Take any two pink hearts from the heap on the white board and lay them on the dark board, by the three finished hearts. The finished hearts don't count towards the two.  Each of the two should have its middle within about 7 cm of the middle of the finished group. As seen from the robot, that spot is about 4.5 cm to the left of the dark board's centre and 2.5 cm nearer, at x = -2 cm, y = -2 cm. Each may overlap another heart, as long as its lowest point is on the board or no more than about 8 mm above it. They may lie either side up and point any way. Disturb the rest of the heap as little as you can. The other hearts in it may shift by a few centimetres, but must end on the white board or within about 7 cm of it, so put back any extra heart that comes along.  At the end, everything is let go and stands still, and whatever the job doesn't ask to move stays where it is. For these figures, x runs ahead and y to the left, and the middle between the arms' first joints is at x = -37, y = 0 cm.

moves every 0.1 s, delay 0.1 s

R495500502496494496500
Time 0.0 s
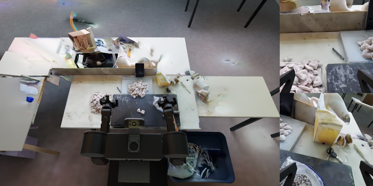C562 R556785394502533594594468510099e576783276 L438788394500537593600502499099e426786274

R491498505493489492500 L502500501
R486493511494486490489 L502500501
R482489516495486490489
R477490515494485491487
R478494514493485491494
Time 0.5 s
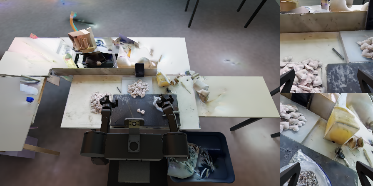C562 R546787396487549586583458537085e583780285 L438788394500537593600502499099e426786274

R481496515493486490489
R481497515493486490493
R480497515493486490488
R481499514492487490492
R481502515492487490488
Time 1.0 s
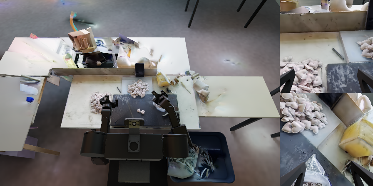C562 R535787401476565572563454562065e587775302 L438788394500537593600502499099e426786274

R482505514492486490493
R484509514491487490489
R485510514492487490493
R484512513491487491490
R484513512491487491495
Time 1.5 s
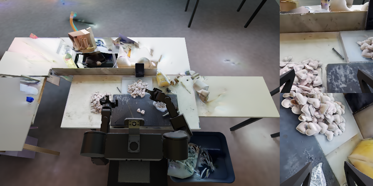C562 R526792405472579554536456582048e586769320 L438788394500537593600502499099e426786274

R481513513491487491500
R479512513491487491500
R480513513491487491500
R483513511491488492500
R490509508494493494500
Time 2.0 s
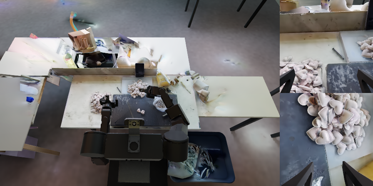C562 R516799408475591535507466594045e580761336 L438788394500537593600502499099e426786274

R493508507495495495500
R493508505495493496500
R492506508496494496500
R495503509497496496500
R496503506498497497500
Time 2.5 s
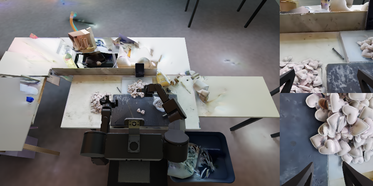C562 R513803410478595525495474596045e574755344 L438788394500537593600502499099e426786274

R497504505497495496500
R496503505495492495500
R496502508495492494500
R498500508497495495500
R500500505499499497500
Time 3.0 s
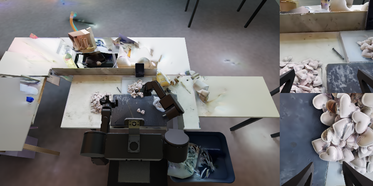C562 R511805411483597515482482597045e570750350 L438788394500537593600502499099e426786274

R502500503
R501498502
R500498502
R500498502
R500498502
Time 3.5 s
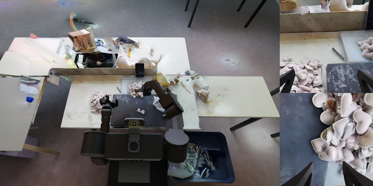C562 R511806411484598515482482597045e568749352 L438788394500537593600502499099e426786274

R500498502
R500498502
R500499502
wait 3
R499505499503498499500
R498510499507497498500
R498511496505497498500
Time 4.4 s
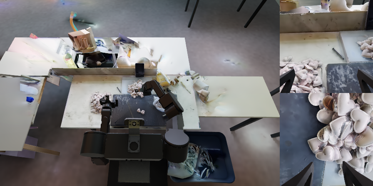C562 R510807413486597521480476595045e568749352 L438788394500537593600502499099e426786274

R497510493
R502513493
R502514493
R503513493
R504512492
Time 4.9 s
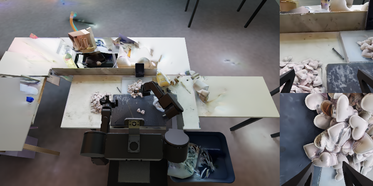C562 R509808413485596523479474594045e568749352 L438788394500537593600502499099e426786274

R505512491
R505512491
R505511492498500500495
R506509493498500500495
R507508495499501499490
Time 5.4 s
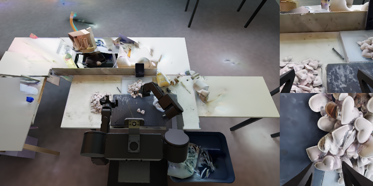C562 R509809412484596522479475594038e568750351 L438788394500537593600502499099e426786274

R507508495499501499490
R506508494499501499490
R506508494499501499490
R504506495499500500490
R503504497499500500490
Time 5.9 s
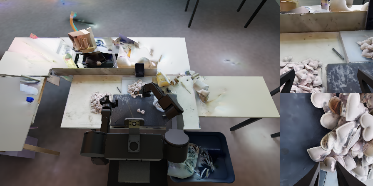C562 R510810412485596522479475595020e569750351 L438788394500537593600502499099e426786274

R503504497499500500490
R501503497499500500491
R502504497499500500493
R502504497499500500495
R502505497499500499495
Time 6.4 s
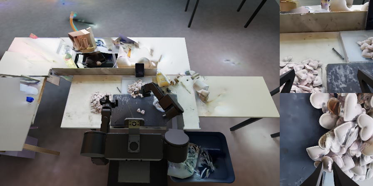C562 R510810412485596522479475594015e569750351 L438788394500537593600502499099e426786274

R502505497
R501498498499500499506
R500492499
R498482497
R496473496
R494468489502500503500
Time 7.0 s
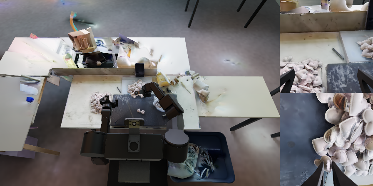C562 R512805408489597519479479595010e570752349 L438788394500537593600502499099e426786274

R495466482502500503500
R495477487502499503500
R500500500500500500500
R500500500500500500500
R498497499
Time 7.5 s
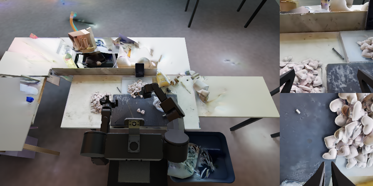C562 R512802404489598519479479596010e572755346 L438788394500537593600502499099e426786274

R495495499
R497494502
R497494503
R497494503
R499495506498507500512
R501497509496514499512
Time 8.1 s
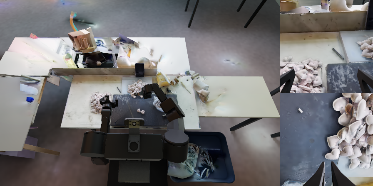C562 R513801403491598518485481597017e571755346 L438788394500537593600502499099e426786274

R501501511494517499522
R497504509493516500516e492491511
R496502507495510500510e497487512
R502502507497507496510
R503500509496510497509
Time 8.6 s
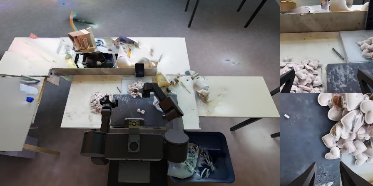C562 R514804405496599510507491599042e569754348 L438788394500537593600502499099e426786274

R501503508495511499505
R497502509495513499500e494487512
R495500509495516499500e494485514
R501498509498508496500
R500498504499502499500
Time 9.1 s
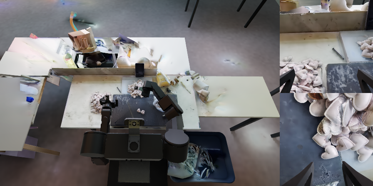C562 R514806407499600503527498596044e568752350 L438788394500537593600502499099e426786274

R499498503
R498497503
R497497503
R498497503
R498497504
R497497503
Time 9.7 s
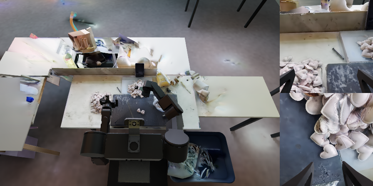C562 R515806408500600502527498596044e568751350 L438788394500537593600502499099e426786274

R497498501
R497499500
hold
hold
hold
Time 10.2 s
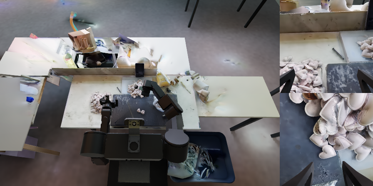C562 R514806408500600502526498596044e567750351 L438788394500537593600502499099e426786274

R500506500499500499500
R500511499
R501513499498499498500
R503512499e501491506
R503510500e503490506
R506504501
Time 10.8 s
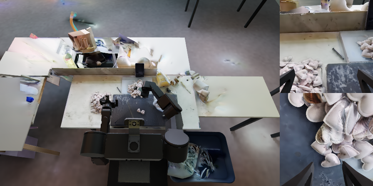C562 R511810407500600500524500597044e565749353 L438788394500537593600502499099e426786274

R509505501
R508508501
R509509500e505494503
R508508500e506493503
R510508498
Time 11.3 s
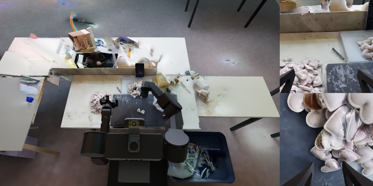C562 R511811408499600501524499597044e565747354 L438788394500537593600502499099e426786274

R511509497
R510508497499501499495
R510507498499501499495
R510507498499501498490
R510507497499501498490
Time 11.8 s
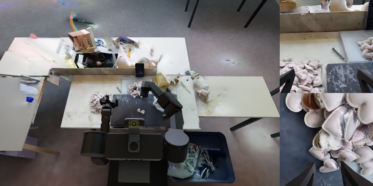C562 R511812408499600501524499597034e566746355 L438788394500537593600502499099e426786274

R509507497499501498490
R507505498500501499490
R505504498500501500490
R504504497500501499490
R504505497499501499490
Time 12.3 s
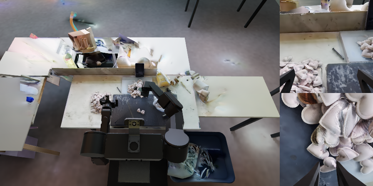C562 R512811408500600502524498597023e566745355 L438788394500537593600502499099e426786274

R505505497499501500490e503499500
R504506497499500500494
R505505496
R504505496
R504505496
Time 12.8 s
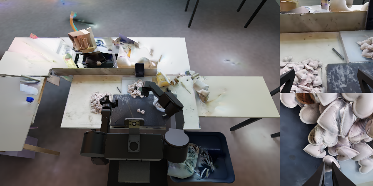C562 R512811409499600502525498597011e567745355 L438788394500537593600502499099e426786274

R504505496
R504505496
R504505496
R504505496
R504505496
R504505497
R504505497
R503505496
R503505496
R503505497
R504504494
R505504491
R505504489
R503504487
R500501487e510498498
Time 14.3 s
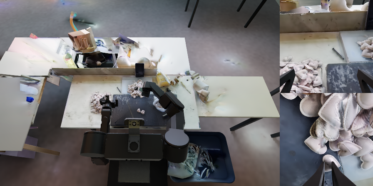C562 R515811407501600502525497597011e569745354 L438788394500537593600502499099e426786274

R500500488e510496500
R501497492
R497493496
R498491499500492500511
R496488500500484501511e502480511
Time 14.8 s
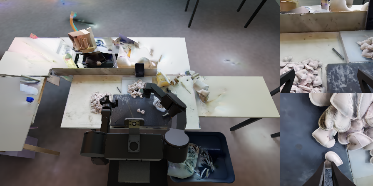C562 R516811402501600499518501598017e571742355 L438788394500537593600502499099e426786274

R497487503501482501521e500475514
R502486508502482499516
R505490508501483500518
R505494507501483500510
R502494507501483500506
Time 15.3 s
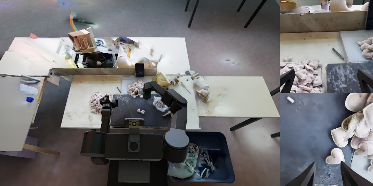C562 R517809402500600498484502599044e571735359 L438788394500537593600502499099e426786274

R499493507501483500500
R497493506501490500500
R492493505501497500500
R490494504
R491494504
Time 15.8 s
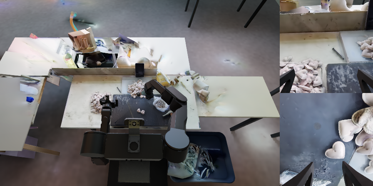C562 R519810403502600498474503596044e570732361 L438788394500537593600502499099e426786274

R491493504
R491493503
R493494503
R496496502
R497498501
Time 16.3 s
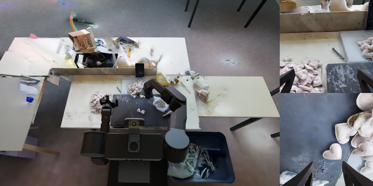C562 R518808404502600499473502596044e568732362 L438788394500537593600502499099e426786274

R498498500
R498499500
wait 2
R496503503501498500500
R493506504500496500500
R493505504
R500507503
R506510502
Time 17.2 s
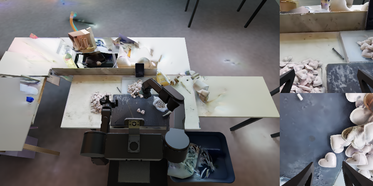C562 R514809405499600499469501595044e565731362 L438788394500537593600502499099e426786274

R507511500
R504511499
R503510497
R504510496
R505510496
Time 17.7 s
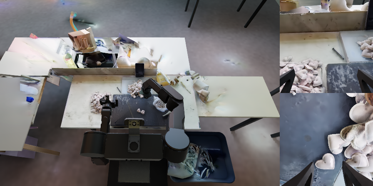C562 R514811406500600500469500595044e564731363 L438788394500537593600502499099e426786274

R506510497
R505508497
R505507496
R504507496
R503507496
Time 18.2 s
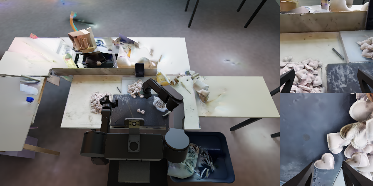C562 R515812406500600500469500595044e564732363 L438788394500537593600502499099e426786274

R503507496
R503506496
R502506496
R501504497
R502502499
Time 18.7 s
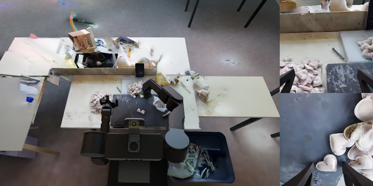C562 R515813405501600499469501595044e564732362 L438788394500537593600502499099e426786274

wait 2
R502501500500500500495
R501501500500500500495
R502501499500500500490
R502501499500500500490
R501501499500500500490
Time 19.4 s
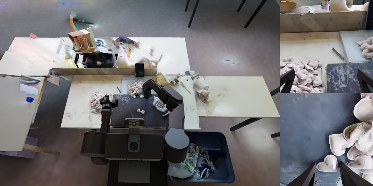C562 R515813406500600500470500595032e564732362 L438788394500537593600502499099e426786274

R500501499500499500490
R501501499500499500495
R501501499500500500495
R501501499500500500495
R501501499500500500505
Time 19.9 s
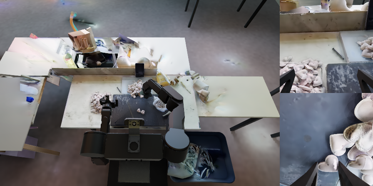C562 R515813405500600499469501595031e564732362 L438788394500537593600502499099e426786274

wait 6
R500494498
R500488498
R498478495
R499470493
R492474485
R484482476502499502500
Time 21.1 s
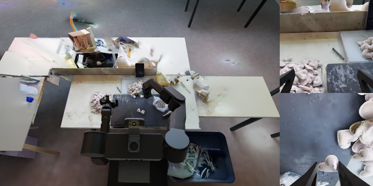C562 R516806402504600499471502596031e568733361 L438788394500537593600502499099e426786274

R478489466501498503500
R478495462500497503500
R482497465500497503500
R484497471500498502500e506497499
R488498476e504491503
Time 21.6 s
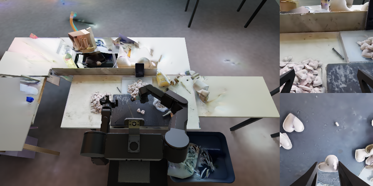C562 R505806384501600498471503596031e572737358 L438788394500537593600502499099e426786274

R497503487501497499500
R499501499
R500504502
R499506499e499494503
R499506498e499492504
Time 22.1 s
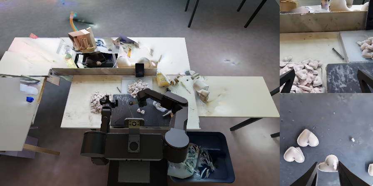C562 R504810380500600498470503595031e572737358 L438788394500537593600502499099e426786274

R502504500
R500499506
R501500508
R501502507
R500500505502500500515
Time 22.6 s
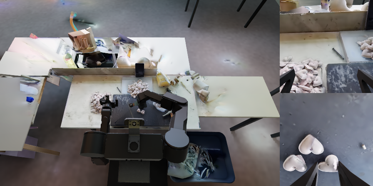C562 R505813380501600498470502595032e571737358 L438788394500537593600502499099e426786274

R499498504501500500515
R498497503501500501511
R498496503
R498496503e499494503
R499496503
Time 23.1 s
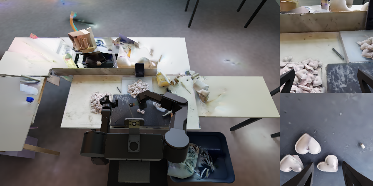C562 R505813381501600499470501595045e571737358 L438788394500537593600502499099e426786274

R500497502
R500497502
R500497502
R500497502
R500498502
hold
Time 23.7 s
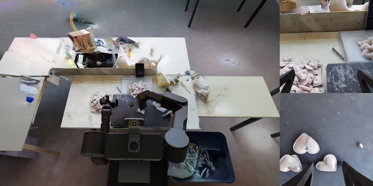C562 R505812381501600500470501595045e572735359 L438788394500537593600502499099e426786274

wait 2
R499487500501496501500
R499474500502493503500
R501465519505489505500
R508466536507487506500
R510478547508491505500
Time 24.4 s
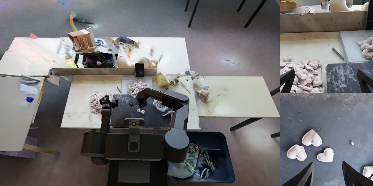C562 R503802385494600503453495588045e573730361 L438788394500537593600502499099e426786274

R512491548505495504500
R512501543503495503500
R506501530502498502500
R501498528503498503500
R501502528503495504500
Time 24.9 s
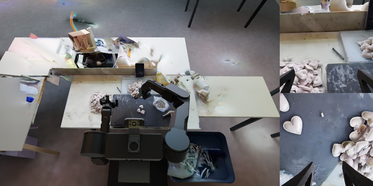C562 R507801403485598509442484580045e571722364 L438788394500537593600502499099e426786274

R505503530503496502500
R506503526503497500500
R505504519502498500500
R505507514502498499500
R504509511501498499500
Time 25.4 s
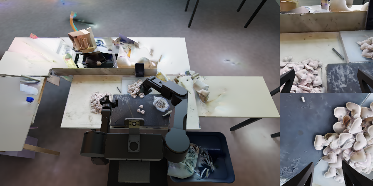C562 R509802412481598511438480575045e567718366 L438788394500537593600502499099e426786274

R503508509
R502507509501499500500
R503506509
R504506508502499499500
R502506508
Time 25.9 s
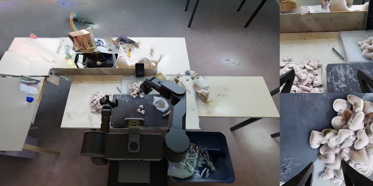C562 R510805415480597512436478573045e564718367 L438788394500537593600502499099e426786274

R502504505
R502502505
R502501504
R502500504
R500500503
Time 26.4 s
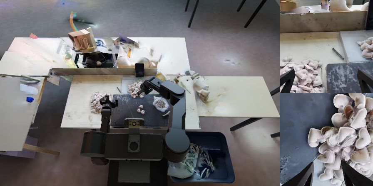C562 R510806416480597512435478573045e563718367 L438788394500537593600502499099e426786274

R500500503
hold
hold
hold
hold
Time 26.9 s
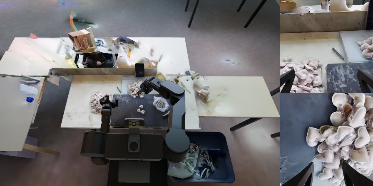C562 R510806416481597512435478573045e563718367 L438788394500537593600502499099e426786274

hold
R503505498
R505509497
R505510495
R505511495
R503513495
R504516494
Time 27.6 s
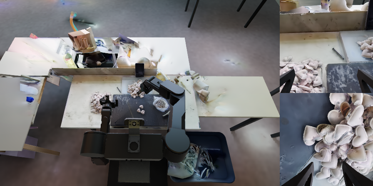C562 R510806418480597515435476572045e563718367 L438788394500537593600502499099e426786274

R505517493
R503516491
R501514492
R502513492
R502513490
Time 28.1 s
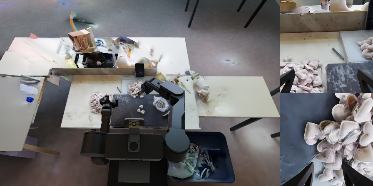C562 R511809418481597514436476573045e562719367 L438788394500537593600502499099e426786274

R503511490
R502510491
R502508492
R502508492
R502508492
R501508492
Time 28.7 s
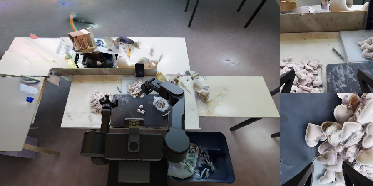C562 R511810417481597514436477573045e562720367 L438788394500537593600502499099e426786274

R501507493
R501504496
hold
R501501498
R498498499
R496495499
R495495499
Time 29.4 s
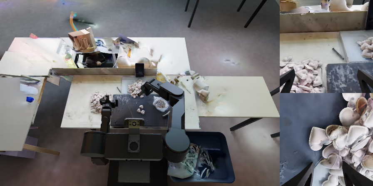C562 R511811415482597513435478573045e562721367 L438788394500537593600502499099e426786274

R493495499
R495498500
R496500499
R498501499
R498502498
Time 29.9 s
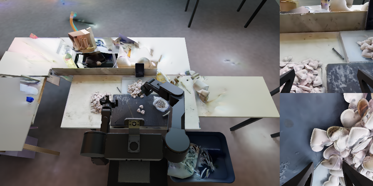C562 R511811415482597513435478573045e562721367 L438788394500537593600502499099e426786274

R498502498500500502495
R498502498500500501495
R499502497499500501490
R498501498499500501490
R498501498499500501490
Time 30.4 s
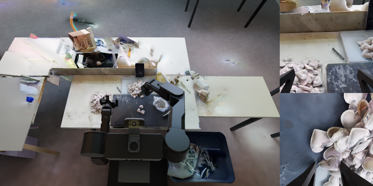C562 R511812415481597513435477573033e563721366 L438788394500537593600502499099e426786274

R499501499500500500490
R499501499500500500495
R498501499500500501490
R499501499500500501495
R499501499500500500495
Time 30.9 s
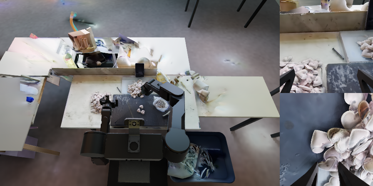C562 R511812415481597513435477573030e563721366 L438788394500537593600502499099e426786274

R500501499500500500495
R500501499499500500505
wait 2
R505500498499502499500
R509500496498503498500
R512500491496505495500
R515500490494508493500
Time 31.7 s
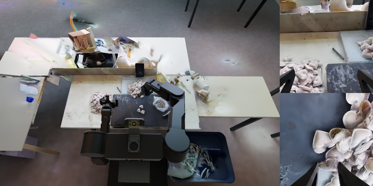C562 R513812412486599510438483577030e563722366 L438788394500537593600502499099e426786274

R510500494496505496500
R507500496497506496500
R507500494496508494500
R505500495495508495500
R504500499497505497500
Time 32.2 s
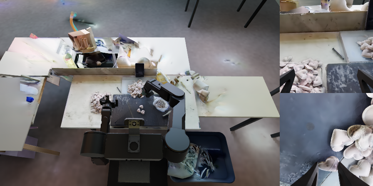C562 R516812408495600504445494583030e564724366 L438788394500537593600502499099e426786274

R501500499498504497500
R502500496497506495500
R501500497496506496500
R499500500498503499514
R499500501499501500514
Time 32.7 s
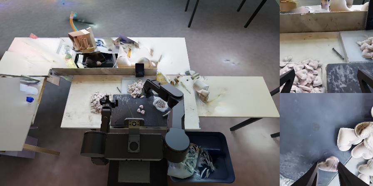C562 R517813406501600500450500587033e562725365 L438788394500537593600502499099e426786274

R499499502500501500510
R500498504
R500498503
R500498503
R500498503
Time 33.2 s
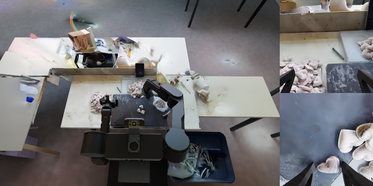C562 R517813406501600500450501587042e562725365 L438788394500537593600502499099e426786274

R500500502
R501502502
R501502502
hold
hold
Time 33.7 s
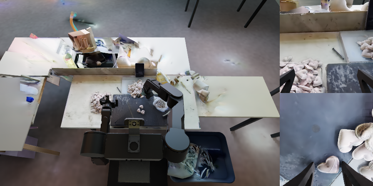C562 R517813406500600499451501587042e562725365 L438788394500537593600502499099e426786274

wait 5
R500501501501500500495
R500501501501500500495
R501501501501499499490
R501501501501499499490
R500501501501500499490
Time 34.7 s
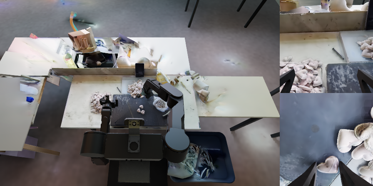C562 R517813406500600500451500587032e562725365 L438788394500537593600502499099e426786274

R500501500500500499490
R500501500500500500490
R501501501500500500490
R501501500500500500495
R500501500501499500495
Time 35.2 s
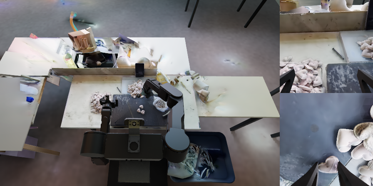C562 R517813406500600499451501587029e561725365 L438788394500537593600502499099e426786274

R500501500501499499495
R501501500501499499505
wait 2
R500494500
R500488500
R499477496
R498467495
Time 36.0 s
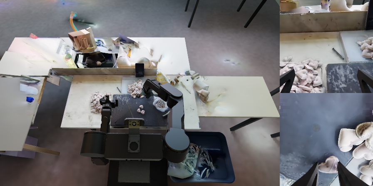C562 R517810404502600498451503587029e564725365 L438788394500537593600502499099e426786274

R497473485
R492481475
R487487467501498502500
R486496460500497502500e517505493
R487499460500497501500e514505493
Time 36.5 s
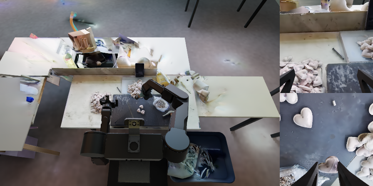C562 R512802392500600500453500588029e572727362 L438788394500537593600502499099e426786274

R490499459500496499500
R493500470500496500500
R494501469499496500500
R494499468
R490500459
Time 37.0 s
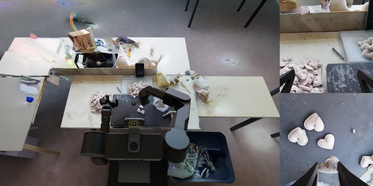C562 R508802381501600501453500588029e575730360 L438788394500537593600502499099e426786274

R493501467499497501500
R493501468499497501500
R495501469e502497501
R493503464499497500500e499496502
R496501470500495499500
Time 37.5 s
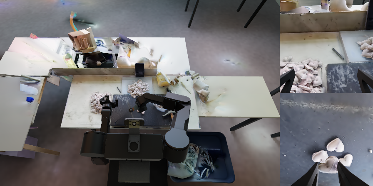C562 R503805365501600499452501588029e575733359 L438788394500537593600502499099e426786274

R497503484
R498509489
R500513490e495498503
R501512491e495495504
R502508496501498498500
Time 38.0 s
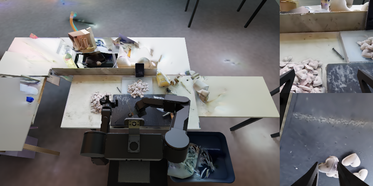C562 R502810358500600498451502587029e574734358 L438788394500537593600502499099e426786274

R499502502
R500503502
R501506502
R501507502
R501505501501499499516e496496503
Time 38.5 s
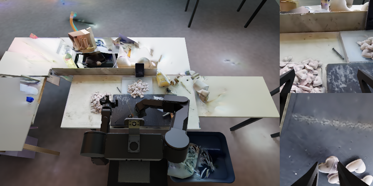C562 R501811360500600500451500587029e573735359 L438788394500537593600502499099e426786274

R502503499500499499516e497495503
R502500500501498499511
R501498503
R501498503
R501498503
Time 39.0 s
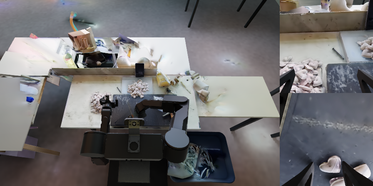C562 R502813358500600498451501587044e572734359 L438788394500537593600502499099e426786274

R501497503
R500497503
R500498501
hold
hold
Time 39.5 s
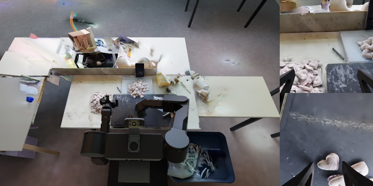C562 R502812359501600500451501587044e573732360 L438788394500537593600502499099e426786274

hold
R500488500
R500475500
R504459503
R510452508
R524455519e526457504
R531462524e529456501
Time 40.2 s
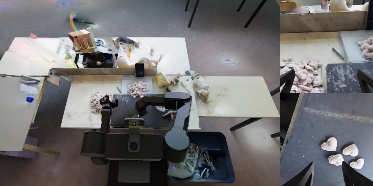C562 R507794364500600500449500586044e578723361 L438788394500537593600502499099e426786274

R529477519
R519491508
R510497500
R508497499
R509497501e505488500
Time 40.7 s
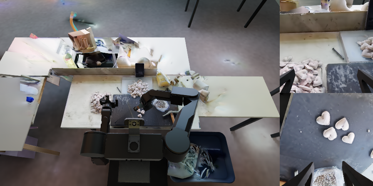C562 R513789368500600500449500586044e584712361 L438788394500537593600502499099e426786274

R509495503e505486500
R510494504
R508496502
R506499500
R504499500
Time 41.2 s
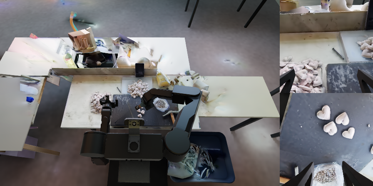C562 R516787370501600501449500586044e585709361 L438788394500537593600502499099e426786274

R503499500
R503499499
R503499499
R503499499
R502500500
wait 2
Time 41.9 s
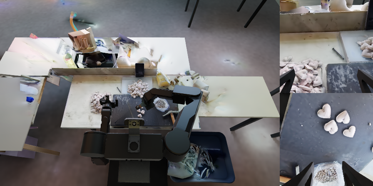C562 R516787370501600500450500587044e586709361 L438788394500537593600502499099e426786274

hold
hold
hold
hold
hold
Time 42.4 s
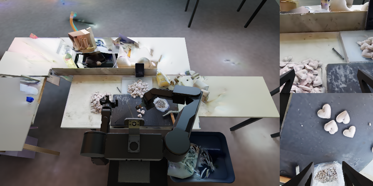C562 R516787370501600500450500587044e586709361 L438788394500537593600502499099e426786274

hold
hold
hold
hold
hold
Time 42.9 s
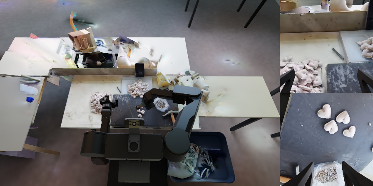C562 R516787370501600500450500587044e586709361 L438788394500537593600502499099e426786274

done
